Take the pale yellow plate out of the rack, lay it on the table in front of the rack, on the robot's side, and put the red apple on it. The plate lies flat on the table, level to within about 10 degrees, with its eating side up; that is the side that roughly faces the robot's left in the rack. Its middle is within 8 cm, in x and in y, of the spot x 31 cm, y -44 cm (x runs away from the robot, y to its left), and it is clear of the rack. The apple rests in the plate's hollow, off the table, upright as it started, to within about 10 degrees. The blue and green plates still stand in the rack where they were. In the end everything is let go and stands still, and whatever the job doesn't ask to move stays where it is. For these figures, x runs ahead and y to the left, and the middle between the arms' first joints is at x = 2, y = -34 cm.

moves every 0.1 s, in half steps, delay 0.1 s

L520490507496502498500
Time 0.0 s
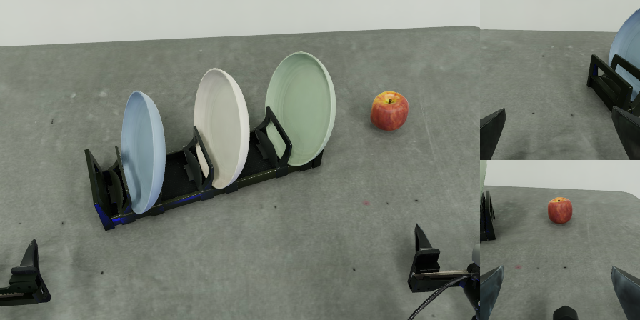C549 R572629327496525597600498505094 L419629318494525597600496508093

L539478512490506495500
L551456519490504493490
L555434525494502492490
L551442523495502490494
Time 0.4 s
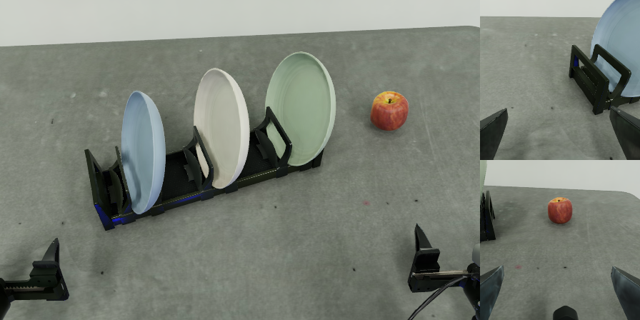C549 R572629327496525597600498505094 L428628320500535594600495501087

L551444523493502490491
L557446523491502489492
L561446526489504489495
L535460518492500492500
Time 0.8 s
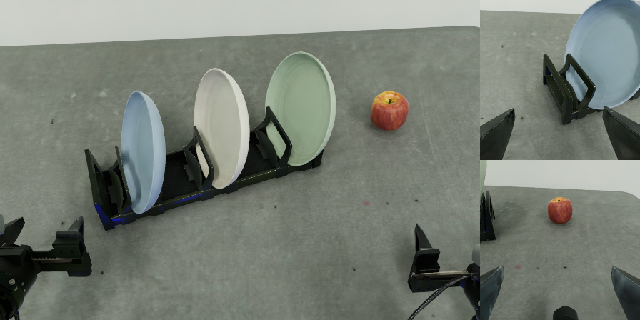C549 R572629327496525597600498505094 L439620324506542591600491497077

L537462518492500492492
L551460521488504491493
L563450526489506489500
L539464516492502492500
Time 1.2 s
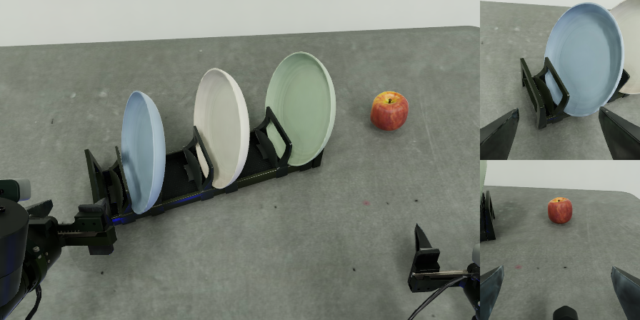C549 R572629327496525597600498505094 L448615327511549587599486495070

L543470521492504492492
L554470529488506491492
L568462536487508489495
L570468538487508489491
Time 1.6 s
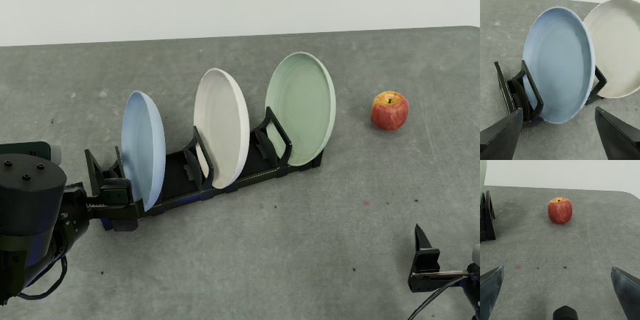C549 R572629327496525597600498505094 L458611331516555582598482493063

L568476540485508489492
L568480544485508489495
L544482529490504491500
L544482531492504492492
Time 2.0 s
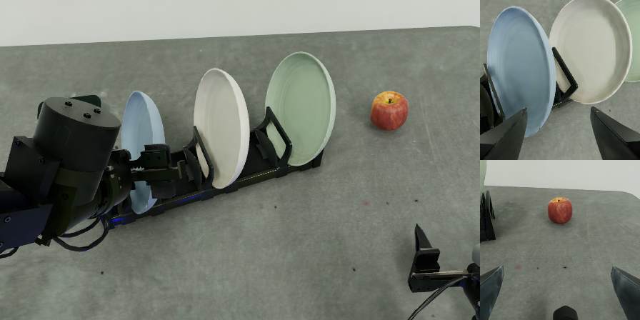C549 R572629327496525597600498505094 L470609338523562575597476490055

L556482537488506491492
L569480546487508489495
L544484531490506491500
L540486528492506492492
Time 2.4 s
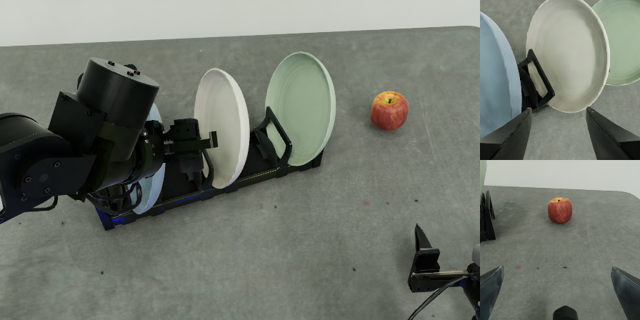C549 R572629327496525597600498505094 L479608344529567568595470489047

L544484533490506493493
L546484535490504493500
L536486528492504494500
L527490522496502496500
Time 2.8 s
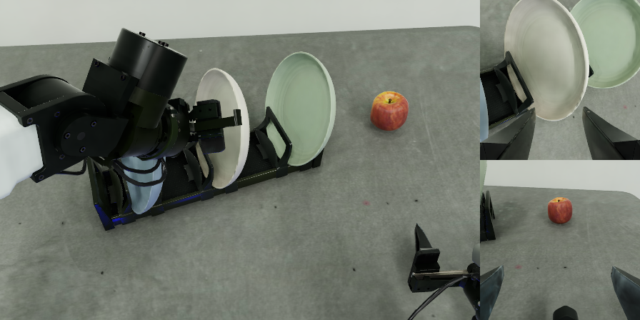C549 R572629327496525597600498505094 L487607349534570563593466487041

L523490519496502496495
L519488519496502496495
L519488517
L515488517498500498500
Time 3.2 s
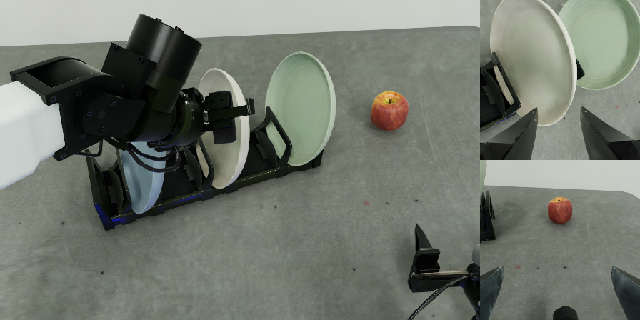C549 R572629327496525597600498505094 L491607351537572559592464486036

L515490517
L517490515498500496500
L517490515498502496500
L513490513
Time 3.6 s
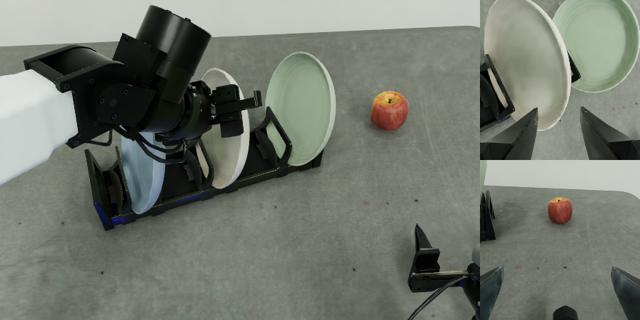C549 R572629327496525597600498505094 L493607353538572558592463487036

L505490510
L502490508
L502490508
L502490508
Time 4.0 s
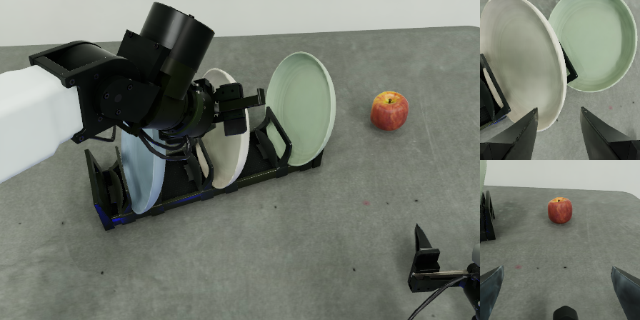C549 R572629327496525597600498505094 L494607353539573557591462487036

L504490508
L504490508
L501490510
L501490510
L504490508
L504490508
L504490508
L504490508
L504490508
L502492506
L500496504
L500498504
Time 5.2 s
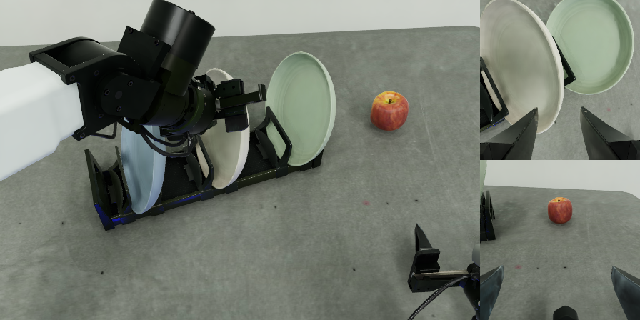C549 R572629327496525597600498505094 L495606354539572557591461486036

hold
hold
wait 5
L505510512
L513518525
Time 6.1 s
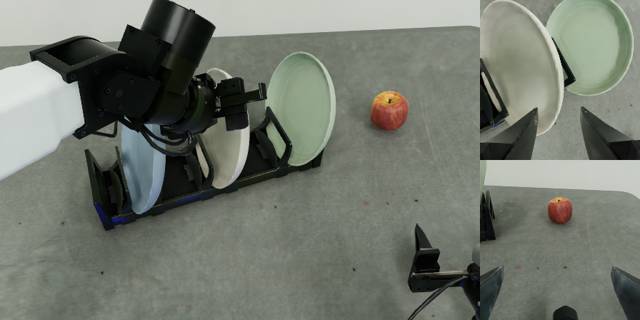C549 R572629327496525597600498505094 L495606355539572557591461486036

L522530535
L528534540
L526532536
L522528529
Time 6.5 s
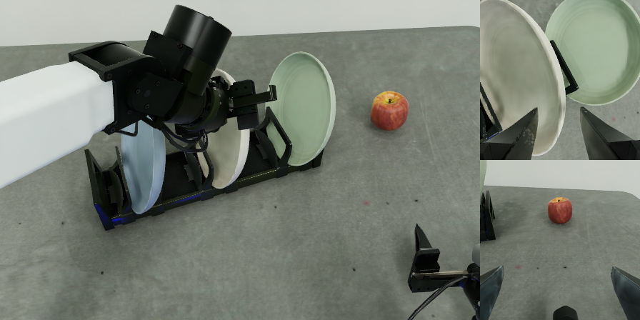C549 R572629327496525597600498505094 L498612361538573557592462487036

L515518521
L511510515
L508502506502502496464
L506498502502502496464
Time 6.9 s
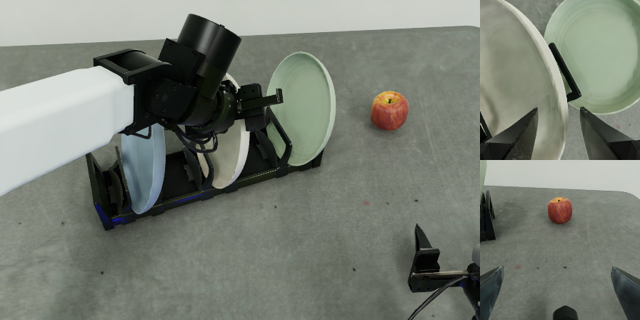C549 R572629327496525597600498505094 L500616364538572557592462487029

L504500500500502498478
L502502498500502500495
L502502498500502500495
L502502498500502500495
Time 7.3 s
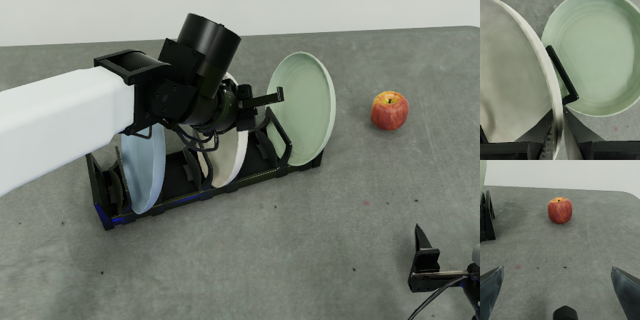C549 R572629327496525597600498505094 L501615365539572558591461487006

L504490498
L508478500
L516456493
L523442485
L530434472
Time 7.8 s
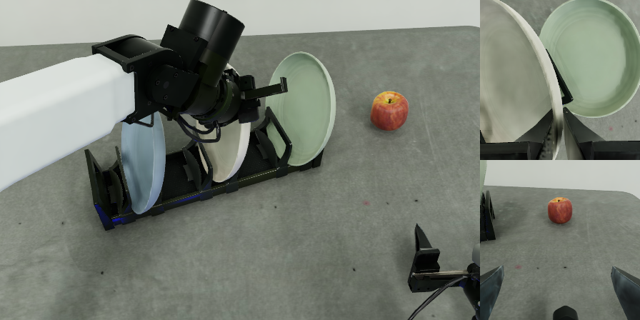C549 R572629327496525597600498505094 L502610365539572558591461486006

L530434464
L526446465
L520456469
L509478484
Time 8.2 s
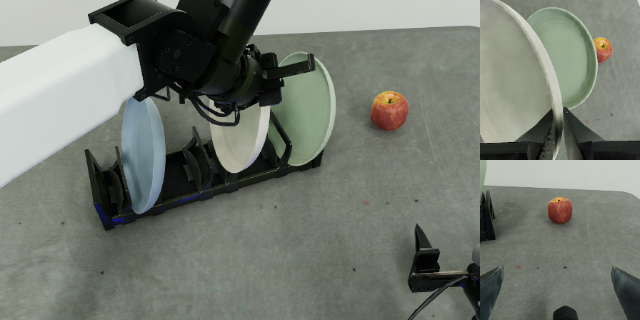C549 R572629327496525597600498505094 L509598359541571557591461485005

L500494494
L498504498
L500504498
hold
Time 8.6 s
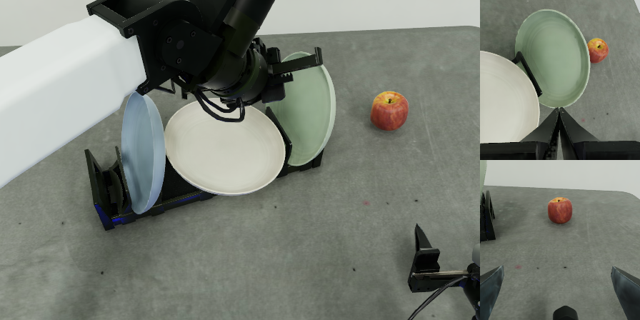C549 R572629327496525597600498505094 L509596357540571558591461485000

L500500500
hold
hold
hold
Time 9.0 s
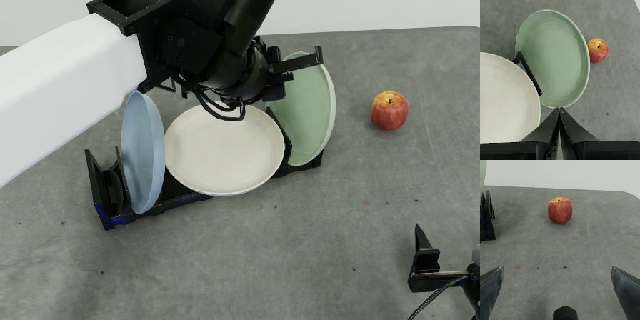C549 R572629327496525597600498505094 L509595358540571558591461486000

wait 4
L496506496504506506514
L492510492505512512506
L489516485509520521505
L487516481510524527500
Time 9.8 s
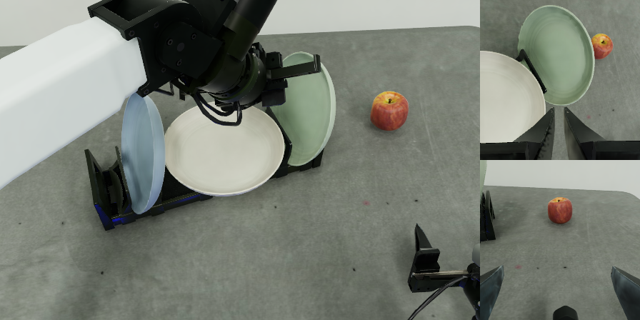C549 R572629327496525597600498505094 L508597357538573557592466482006

L485518479512528531508
L483520477514530533507
L481522477512532533509
L483522477514532533506
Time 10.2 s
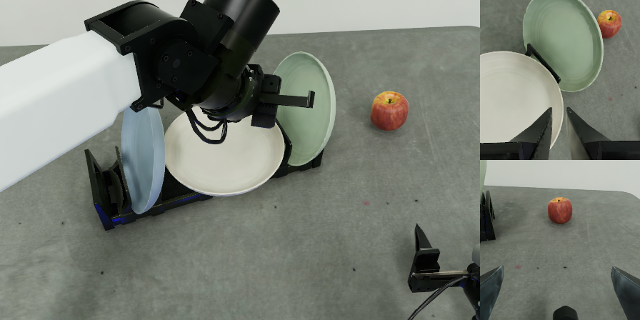C549 R572629327496525597600498505094 L505601353534576556592485465013

L483522479514532533509
L485520479514532533507
L485518479514530533509
L485518479514530533506
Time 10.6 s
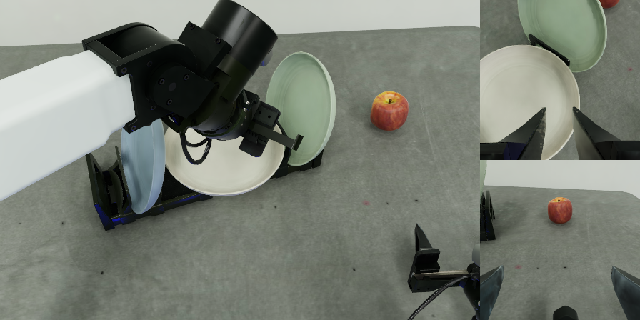C549 R572629327496525597600498505094 L502606349528578555585506448024

L485520479512530533507
L483520481512532531505
L483522481512532531500
L485520481514532531500
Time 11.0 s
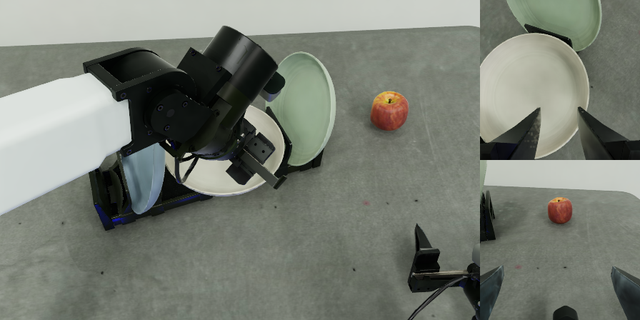C549 R572629327496525597600498505094 L498610345522580556571526434031

L487522483514532533500
L487522483512530533500
L485524483512530531500
L485522483512530531500
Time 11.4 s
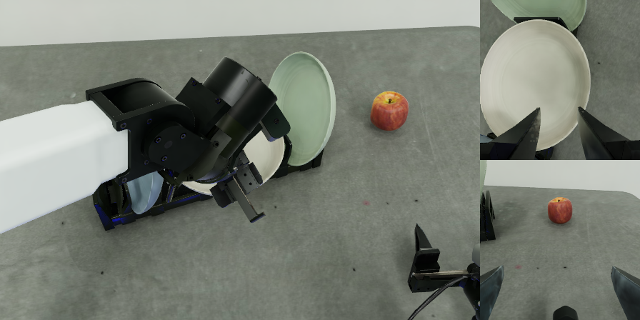C549 R572629327496525597600498505094 L495615342516580558550544425032

L485522485512532531500
L485522485512532531500
L485522483512530531500
L489520485512528527500
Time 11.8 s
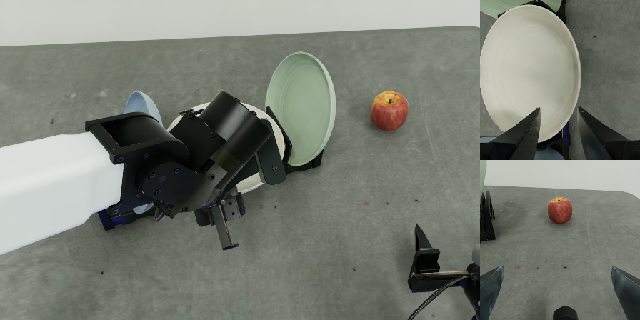C549 R572629327496525597600498505094 L491620339511578561525557422032

L495514490509520519500
L494510492507518514500
L494508492505516514500
L495510490505516514500
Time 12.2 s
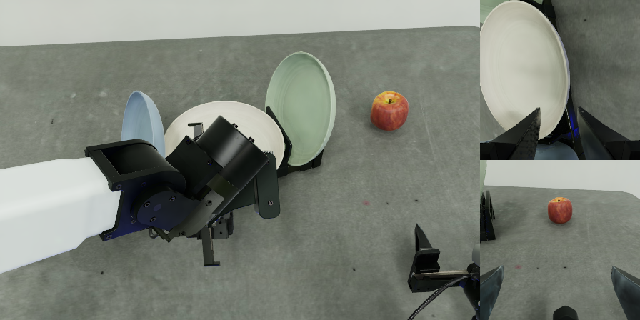C549 R572629327496525597600498505094 L489623337509576564507563423032

L497510490505514512500
L497510490505514512500
L496508492505514512500
L496506494504510508500
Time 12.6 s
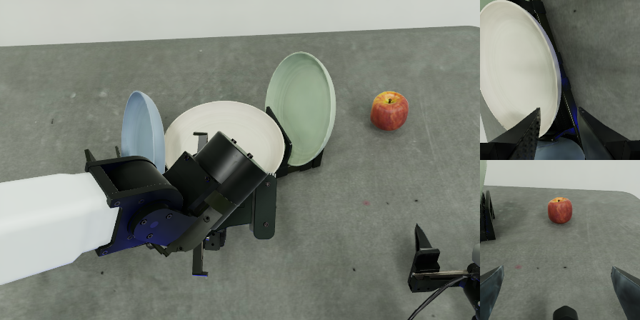C549 R572629327496525597600498505094 L488625335507575566495566425032

L498502496502506504500
hold
L502500496
L502500496
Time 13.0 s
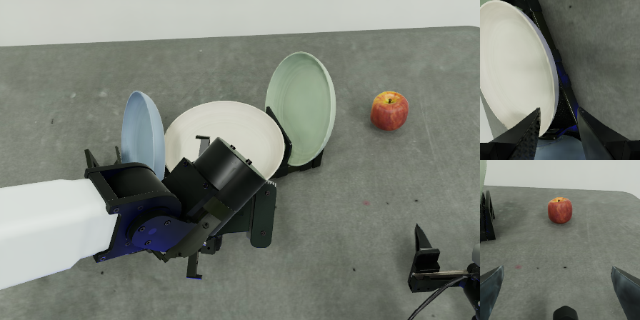C549 R572629327496525597600498505094 L488625335506575566490567426032

L502500496
hold
hold
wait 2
L503512512
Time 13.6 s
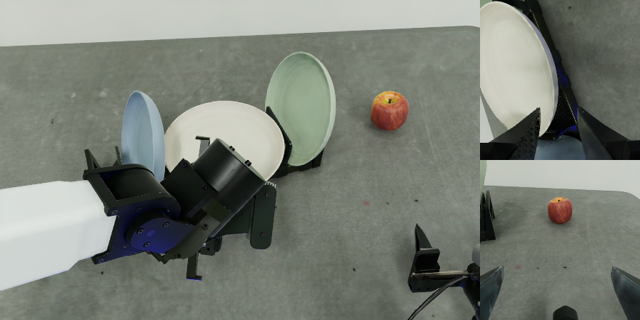C549 R572629327496525597600498505094 L488625335507574566490567426032

L506520526
L506534542502500498500
L507540549
L507538545
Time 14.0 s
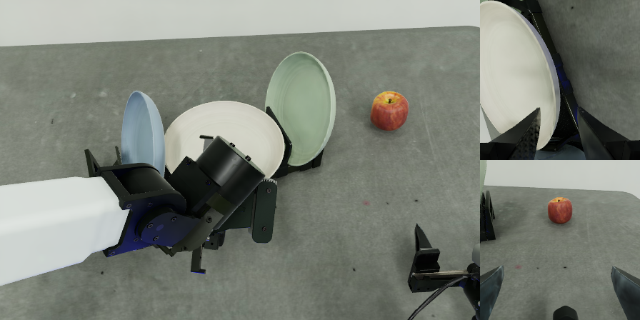C549 R572629327496525597600498505094 L489630340507574567491567426032

L506534534
L505522524
L503516516
L502508508500500500468
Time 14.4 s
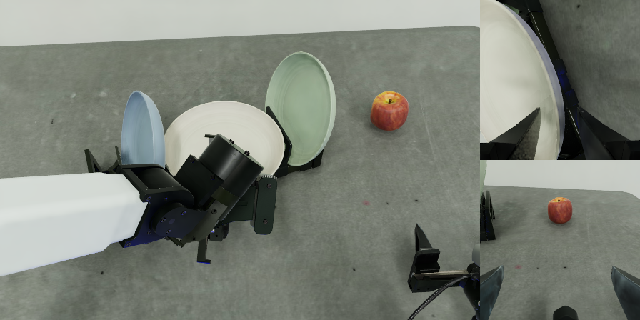C549 R572629327496525597600498505094 L490635345508574567491567427032

L500504504500500500468
L500502502500500500481
L498506500498500500491
L498506498496500502491
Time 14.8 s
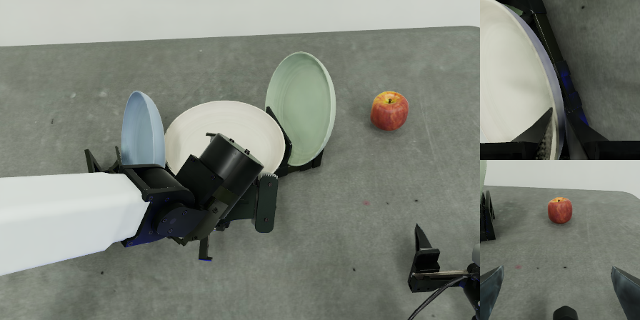C549 R572629327496525597600498505094 L490635346508573568491569428010

L498506498496500502491
L498502496
L500496494
L505488488
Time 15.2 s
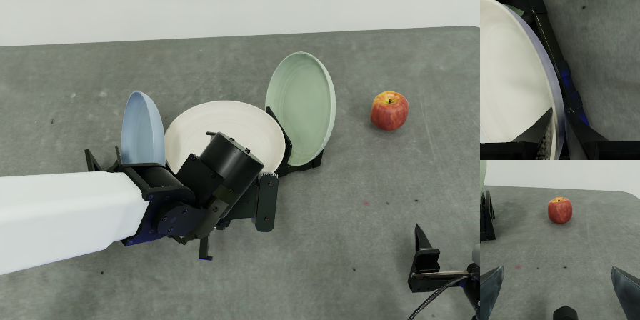C549 R572629327496525597600498505094 L490635346508573568491568428009

L507482480
L509482479
L507486478
L503494486
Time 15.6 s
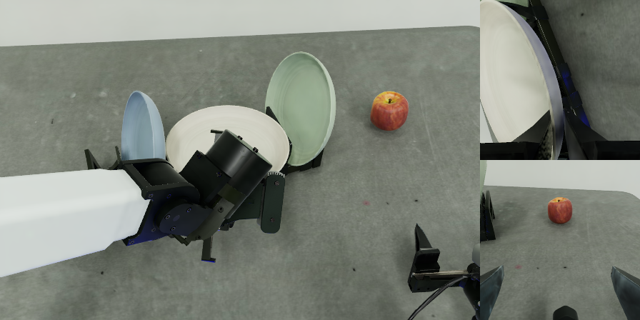C549 R572629327496525597600498505094 L492631343508573567490568427008

L500498494
hold
hold
L502492500
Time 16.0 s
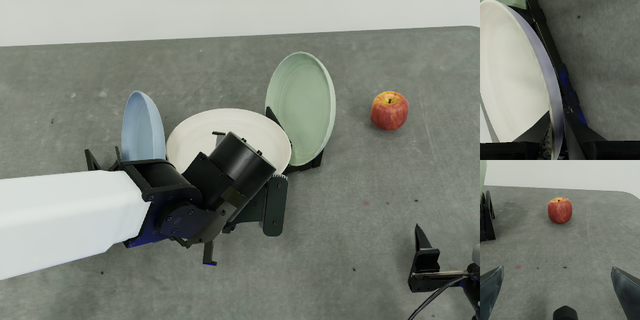C549 R572629327496525597600498505094 L492631342508574567490567427008

L506484498
L510480499
L510478501
L506484502
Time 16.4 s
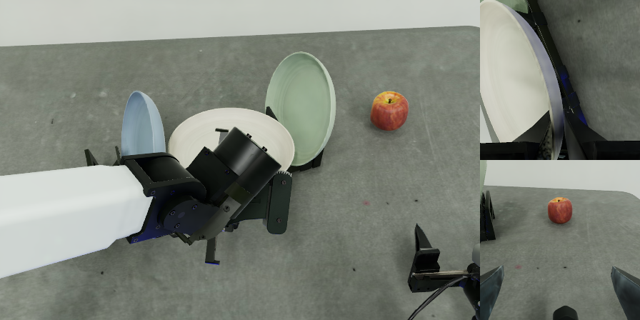C549 R572629327496525597600498505094 L493629341508575566490566426008

L502492504
L500496504
L500496506
L500494506
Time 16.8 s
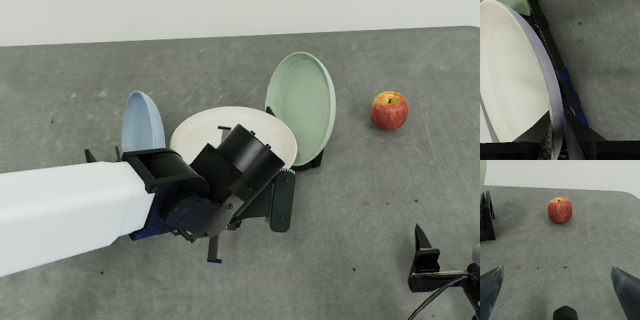C549 R572629327496525597600498505094 L494628341508575566489566426008

L500494506
L500494506
L500494506
L500494506
L498494504
L498496504
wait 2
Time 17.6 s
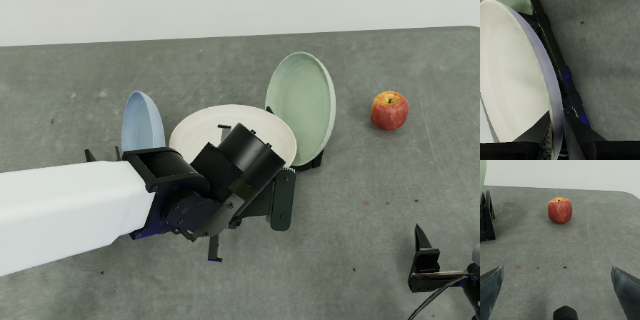C549 R572629327496525597600498505094 L494627342508575566490567426008

R501500516496498500500 L509498486
R502500532492496500500 L518498471502502498493
R503490552492492498500 L529500448
R502478566496490498500 L534500436502504500493
R499478550500492498500 L521502453
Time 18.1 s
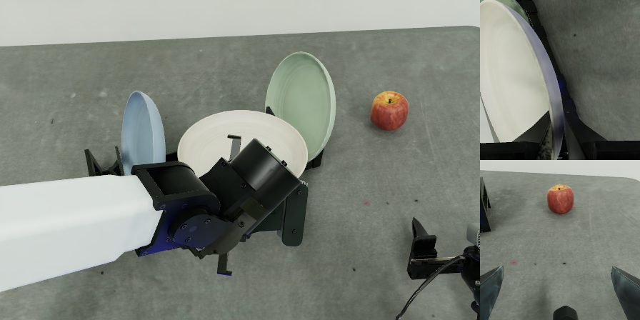C549 R573632333494534594600498506094 L498627335510574567489568427008

R499480552498490498500 L521506453502502502493
R502490560490490497500 L523508445504502502493
R501492552492492498500 L523508449
R501492552492492498500 L523522455
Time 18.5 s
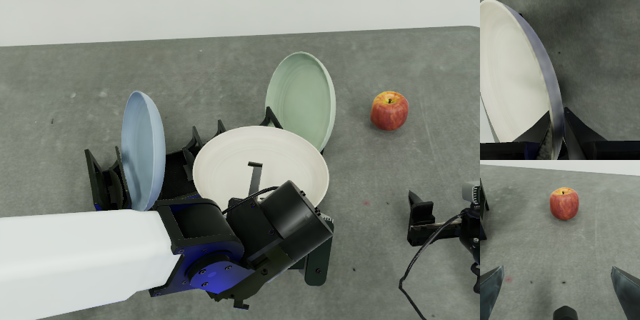C549 R573630343490539591599498511094 L504627325512572568487569429008

R502496562488490497500 L525532455502500502493
R503496550490492497500 L522528461
R503502550488490497500 L520536467
R502506560484490497500 L520546473
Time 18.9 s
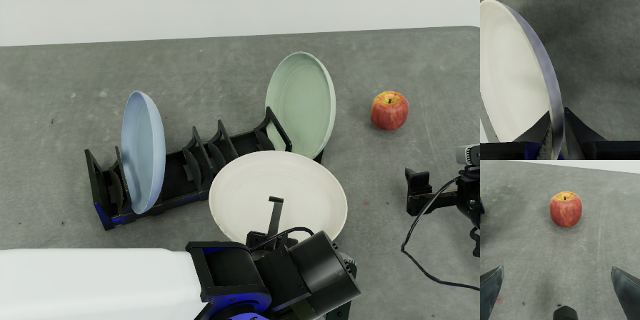C549 R574629354487545588599497516094 L509632318512572568485569429008

R501506550488492499500 L518542475502500500493
R501510550486492499500 L511540485
R502514562482490499500 L508542492
R503512556486490497500 L506542492
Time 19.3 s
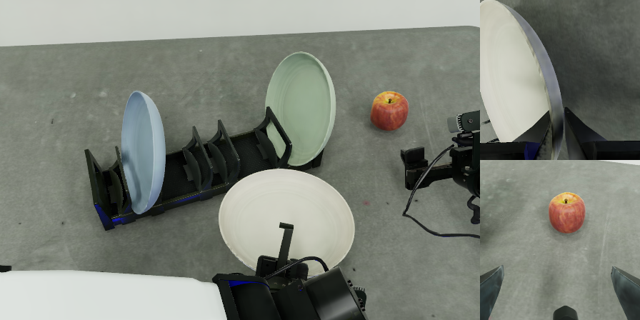C549 R575630365483553583598498521094 L512639314513572568486569429008

R503516554484490499500 L504540492
R502518562482488499500 L502540496
R503518556484490499500 L500538498
R501520548484490499500 L498532500
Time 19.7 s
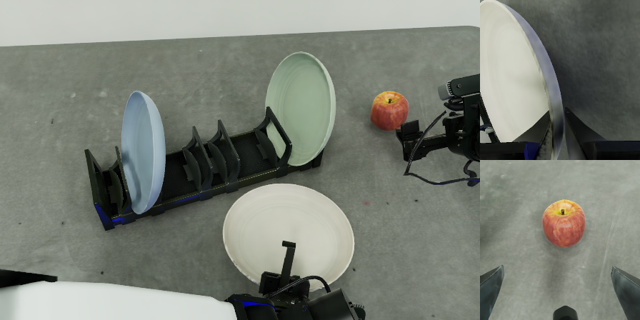C549 R576632377480560577596498527094 L514647312512572568485569429008

R501518544484492499500 L500522500
R500516540486492499500 L498520500
R498516530488494499500 L496518500
R497514516492496500500 L496510500
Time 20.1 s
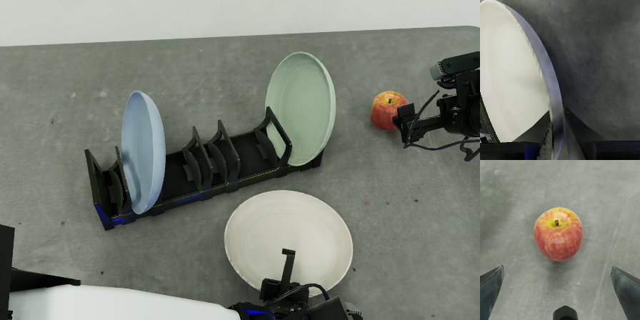C549 R577633386478566571595499530094 L514651313513572568486570430008

R497512514492496502500 L496512498
R497512516492496502500 L494514496
R497512516492496502500 L494514496
R497512514494496500500 L494514496
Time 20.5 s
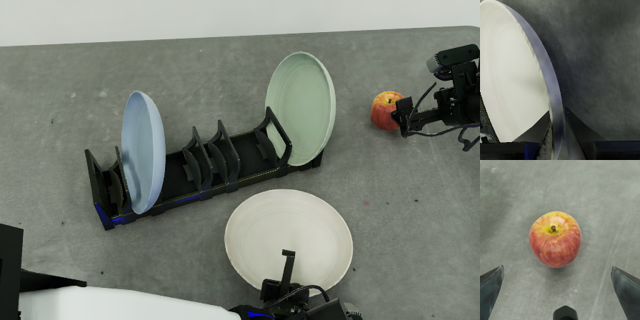C549 R577634389477569569595500532094 L514652313513571569487571430008

R497512514494494500500 L494516496
R495512512494496502500 L494518494
R496510506496496502500 L494520494
R496508500 L492522492496502504493
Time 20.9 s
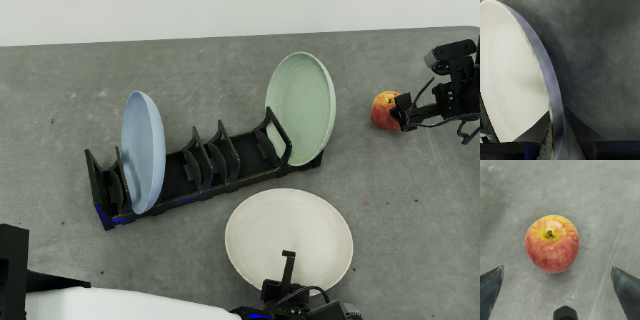C549 R578635392476571567594500533094 L515652313513570570487572431008

R496508500 L492520492496504504493
R496508500 L492518492496504504493
R496508500 L492518492494504506493
R496508500 L493518490494502506493
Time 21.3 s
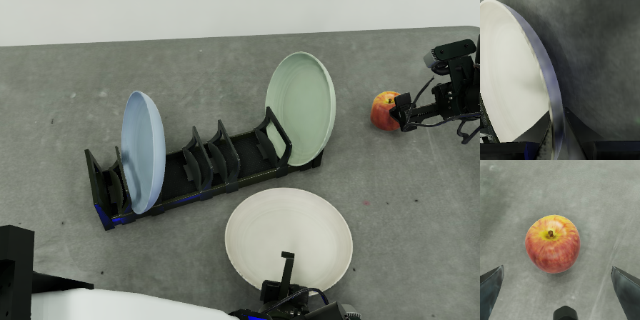C549 R577635392476571567594500534094 L514653314513569571488572432008

R496508500 L493516490494502506493
R498506500 L493516490494502506493
L493516490494502506493
L493516490494502506493
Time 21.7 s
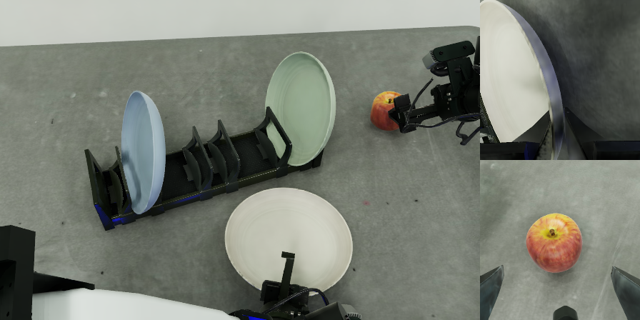C549 R577636392475571566594501534094 L514653314513569571488572432008

L493516490494502506493
L492516492494502506493
L492518492494502504493
L493518490494502504493
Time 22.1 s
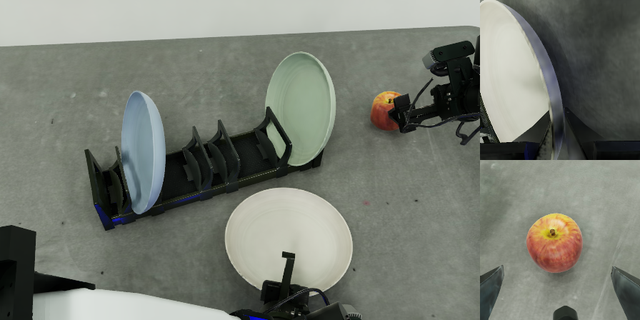C549 R577636392475571566594501534094 L514653314513569571488572432008

L493516490494504504493
R493512514 L494512492494504504514
R488526527 L494508492494504506511
R482542541 L493500486494502506516
R481548551 L491488481496502504509
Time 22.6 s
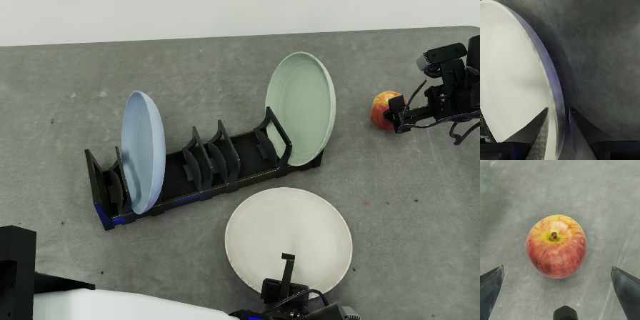C549 R575640395474572565593502536094 L514653313513570570486571431019

R490532535 L495490484496502502505
R492524528 L490474473498500502512
R494522532 L482458461498498504512
R494520526 L486462467498500502507
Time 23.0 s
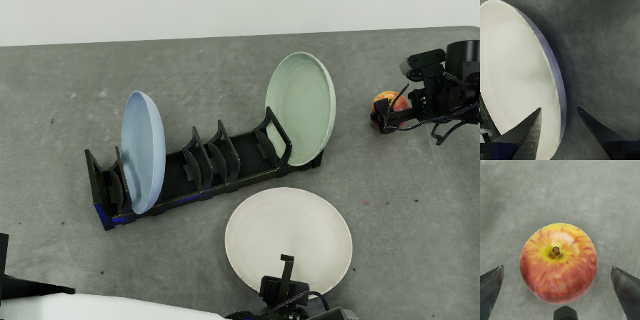C549 R573646401474571565593502536094 L513649309513571569486571430033

R495514514 L469462484498494502513
R499506512 L450458495498488504512
R499506512 L448454497500486504507
R500506508500504500460 L442460507500484504514
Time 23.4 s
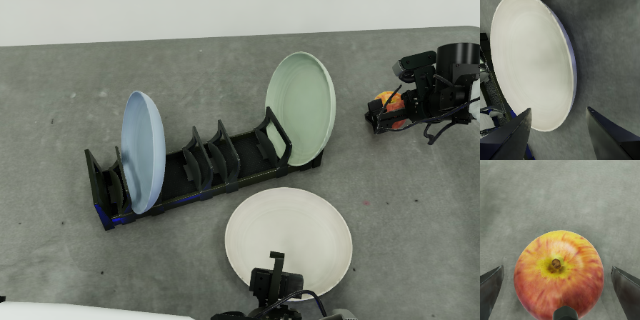C549 R572649404474571565593502536094 L509639306511571570490571430048

R502502504500504500460 L435462514498482504513
R502498502500502500460 L429458520498480504507
R502498502500502498460 L447474513498486506500
R502500502500502498460 L447472513500486504513
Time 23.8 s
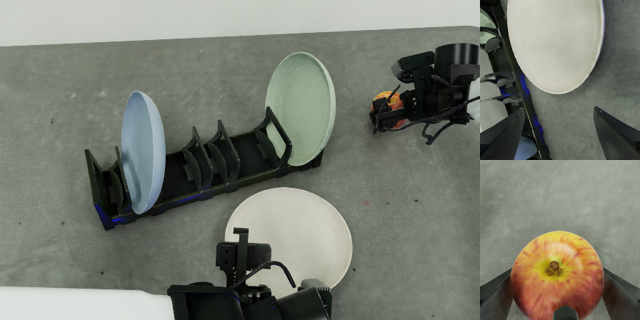C549 R572650405474572565594502535069 L499631309503571570497570429060

R502500502500502498460 L441466515500484504513
L431458518500480502508
L447472511498486504500
L449470511498486504513
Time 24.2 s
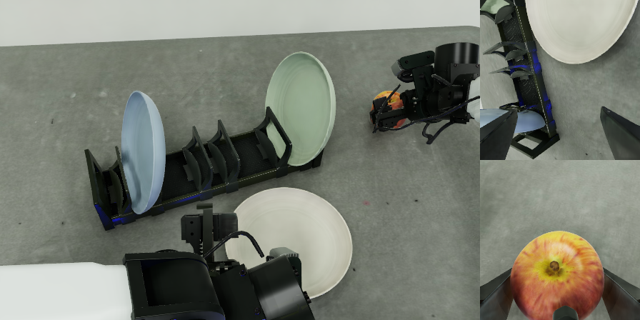C549 R572650405475572565594502535069 L489624312496571570504571429073

L443466515498484504513
L433458518498482502508
L449470511498486504500
R500488500 L449470509498486504508
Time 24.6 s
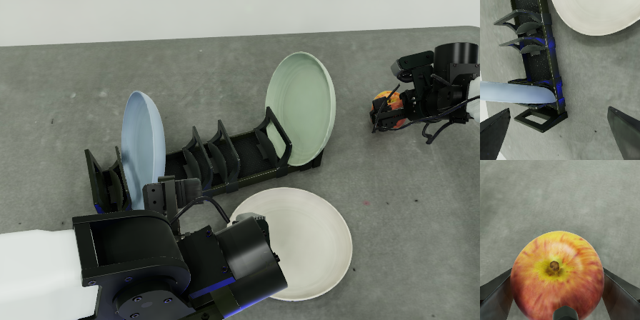C549 R572650405475572565594501534069 L480617316489571569512570430085

R500476498 L447470511498486504508
R500476498 L455476509500488502505
R502466492 L478490503
R505462488 L492500498
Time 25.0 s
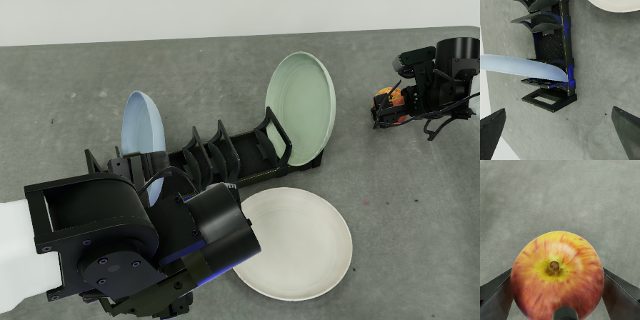C549 R572647404476572565594501534069 L473612318483571568517571431093

R505460486 L494502498
R507468488 L494502498
R505474490 L494502498
R505478490 L494502498
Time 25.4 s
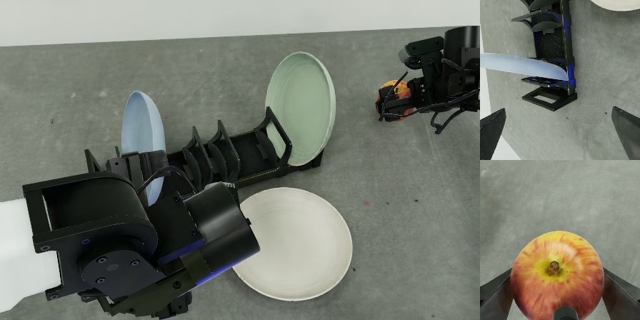C549 R573641403476572565594501534069 L472611318483571568517571431093

R503478490 L494502498
R502480492 L496502498
R503482490 L496502498
R503484490
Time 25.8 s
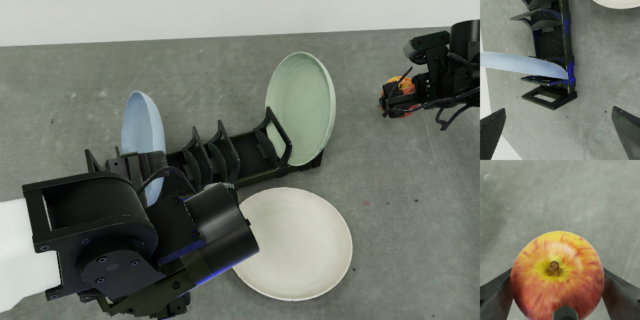C549 R573638401476572565594501533069 L472611318482571568517570431093

R502486492
R500492494
R500496496
R500496498
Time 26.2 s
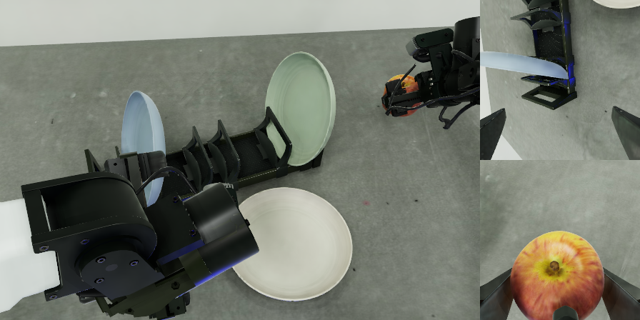C549 R574637401476572565594501533069 L472611318482571568517570431093

R500496498
R500496498
R500496498
R498496498
R498496498
hold
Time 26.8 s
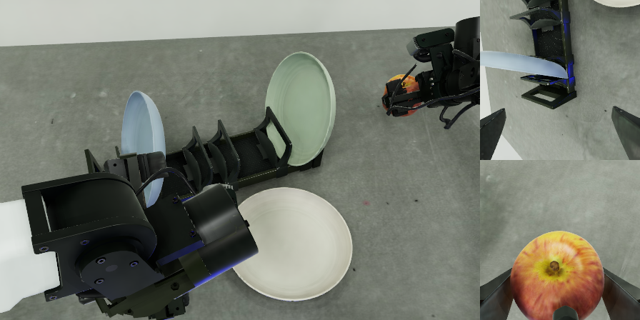C549 R574636401476572565594501534069 L472612318482571568517570431093

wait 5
R491500477
R481502455500498502490
R471498442502496500490
R467496440
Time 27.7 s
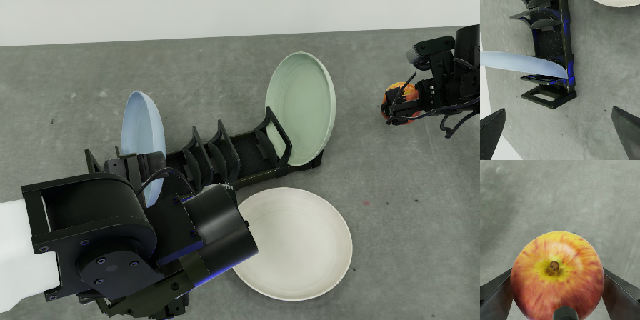C549 R571637394475572564594502535069 L472612318482571568517570431093

R469496442504496500490
R471498442
R472498438502498500490
R470498436
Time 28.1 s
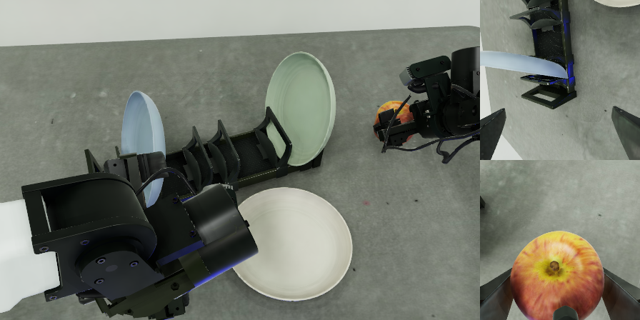C549 R565637381472572564592502539069 L472612318482571568517570431093

R482496461
R480498463502500500490
R473498452
R464500438502498500490
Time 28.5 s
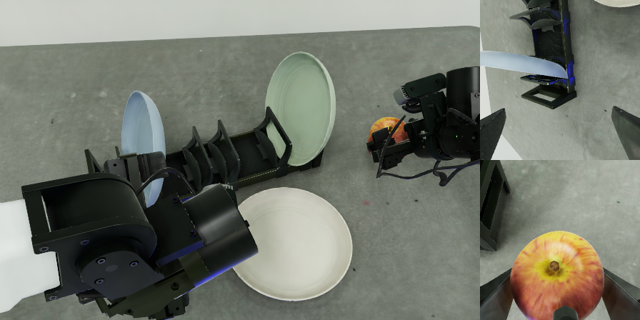C549 R560637371471572563592502540069 L472612318482571568517570431093

R478498465
R474500470502500498490
R462500462
R449502449500498500490
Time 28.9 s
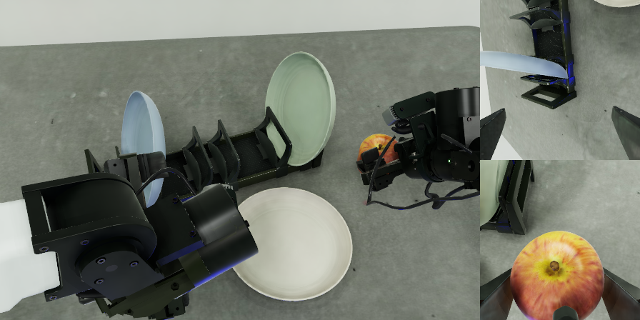C549 R553637362469572563590501543069 L472612318482571568517570431093

R447502455
R442504459502500500490
R442502463
R465500478
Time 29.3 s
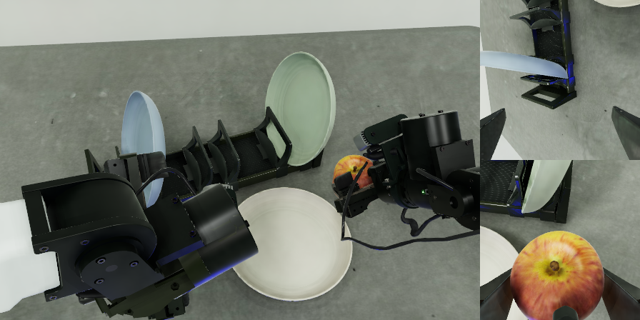C549 R542638352467572561589501546069 L472612318482571568517570431093

R465500480502502500490
R454502471
R438502462502500500490
R463498478
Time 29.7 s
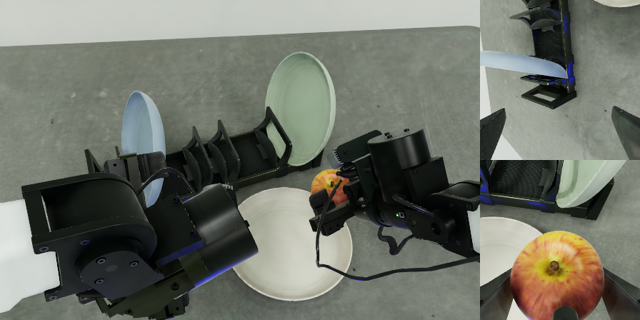C549 R532639345466572560587501548069 L472612318482571568517570431093

R467504480504504502490
R461510474
R456510471
R469512480502504500490
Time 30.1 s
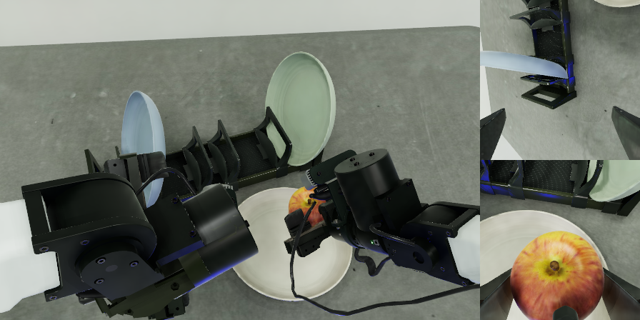C549 R524641339465572560587501550069 L472612318482571568517570431093

R481516487
R487516489
R488512493504504500490
R492510498504504502490
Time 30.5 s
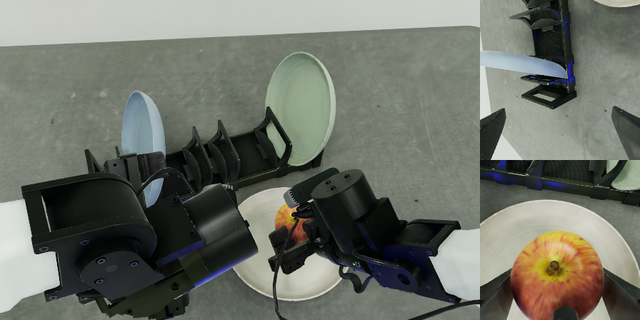C549 R519645335465572559586501550069 L472612318482571568517570431093

R496510500504504502490
R496510500504506500490
R496508502
R500504504
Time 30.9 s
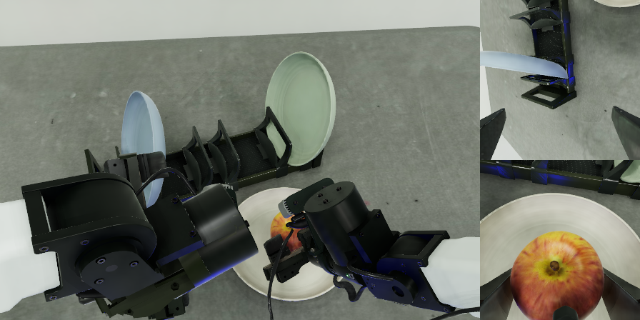C549 R518647333465572560587501550069 L472612318482571568517570431093

R502504504
R502504504
R502502504
R502498506
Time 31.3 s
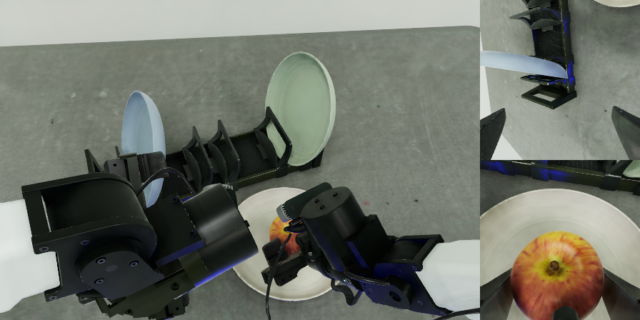C549 R518649333465572560587501550069 L472612318482571568517570431093

R502498506
R502498506
R502498504
R502496504
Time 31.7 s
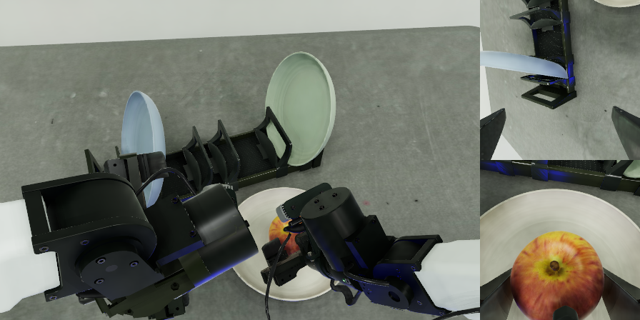C549 R517649333465572560587501550069 L472612318482571568517570431093

R504496504
R504496504
R504498504
R504498504
R504498504
R504498504
R504498504
R504498506502502500526
R502496504502502500526
R500498502500502500522
hold
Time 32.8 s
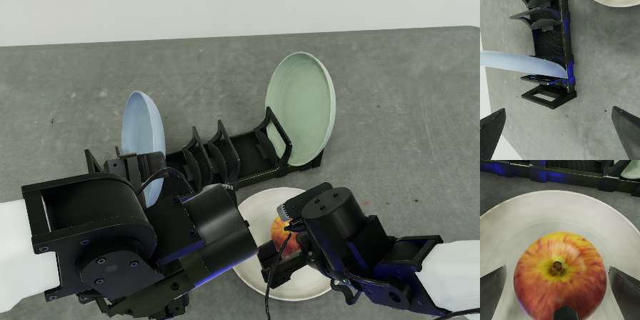C549 R518649334465571561587501549091 L472612318482571568517570431093

hold
hold
hold
R506484492
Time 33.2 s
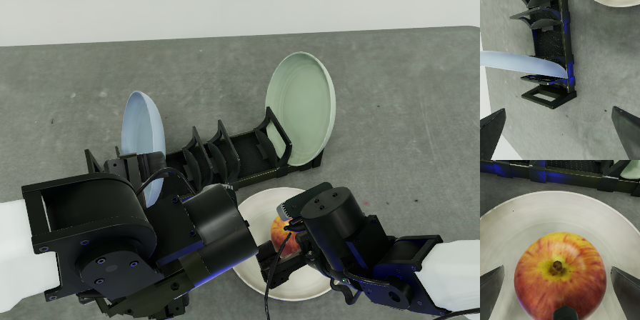C549 R518649334466571561588501548093 L472612318482571568517570431093

R511468485
R516444473
R520430463
R524418459
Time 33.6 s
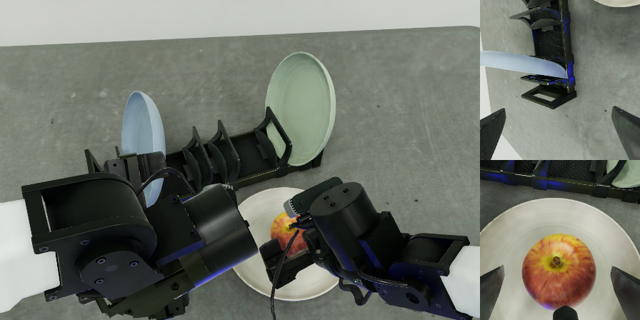C549 R519640330465570562587501548093 L472612318482571568517570431093

R526414459
R524426465
R522442469
R515472481
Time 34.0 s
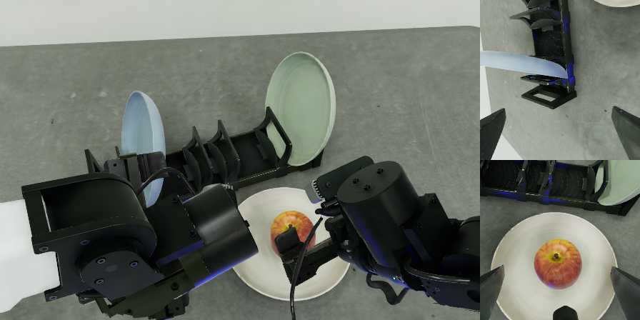C549 R523624324465570562587501549093 L472612318482571568517570431093

R509492490
R504502498
hold
hold
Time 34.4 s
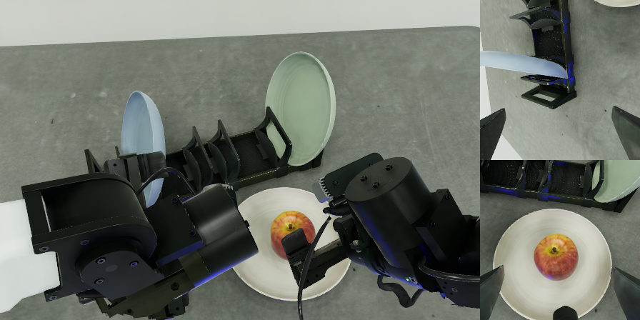C549 R524622322466571561588500548093 L472612318482571568517570431093

hold
hold
hold
hold
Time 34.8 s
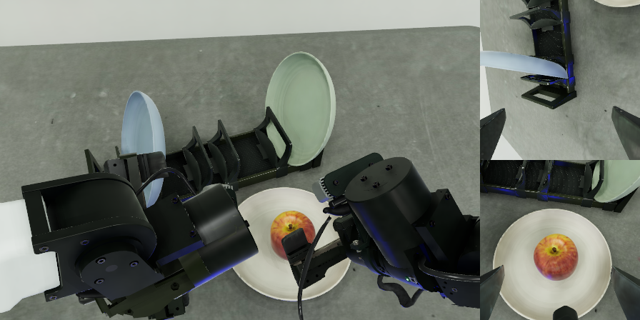C549 R524622322466571561588500548093 L472612318482571568517570431093

hold
hold
hold
hold
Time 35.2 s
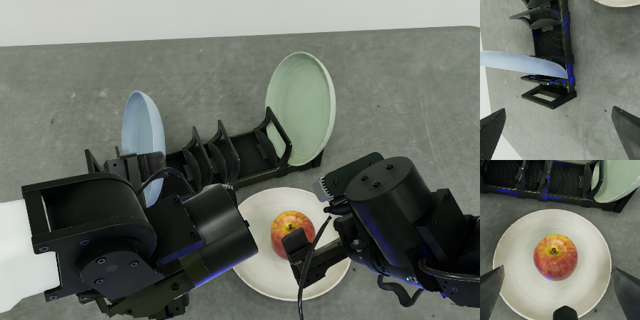C549 R524622322466571561588501548093 L472612318482571568517570431093

hold
hold
hold
hold
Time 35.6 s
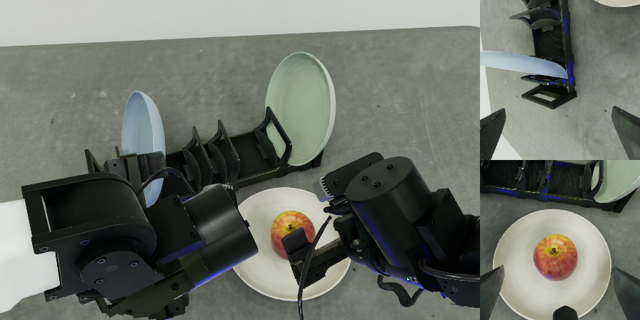C549 R524621322466571561588501548093 L472612318482571568517570431093

done
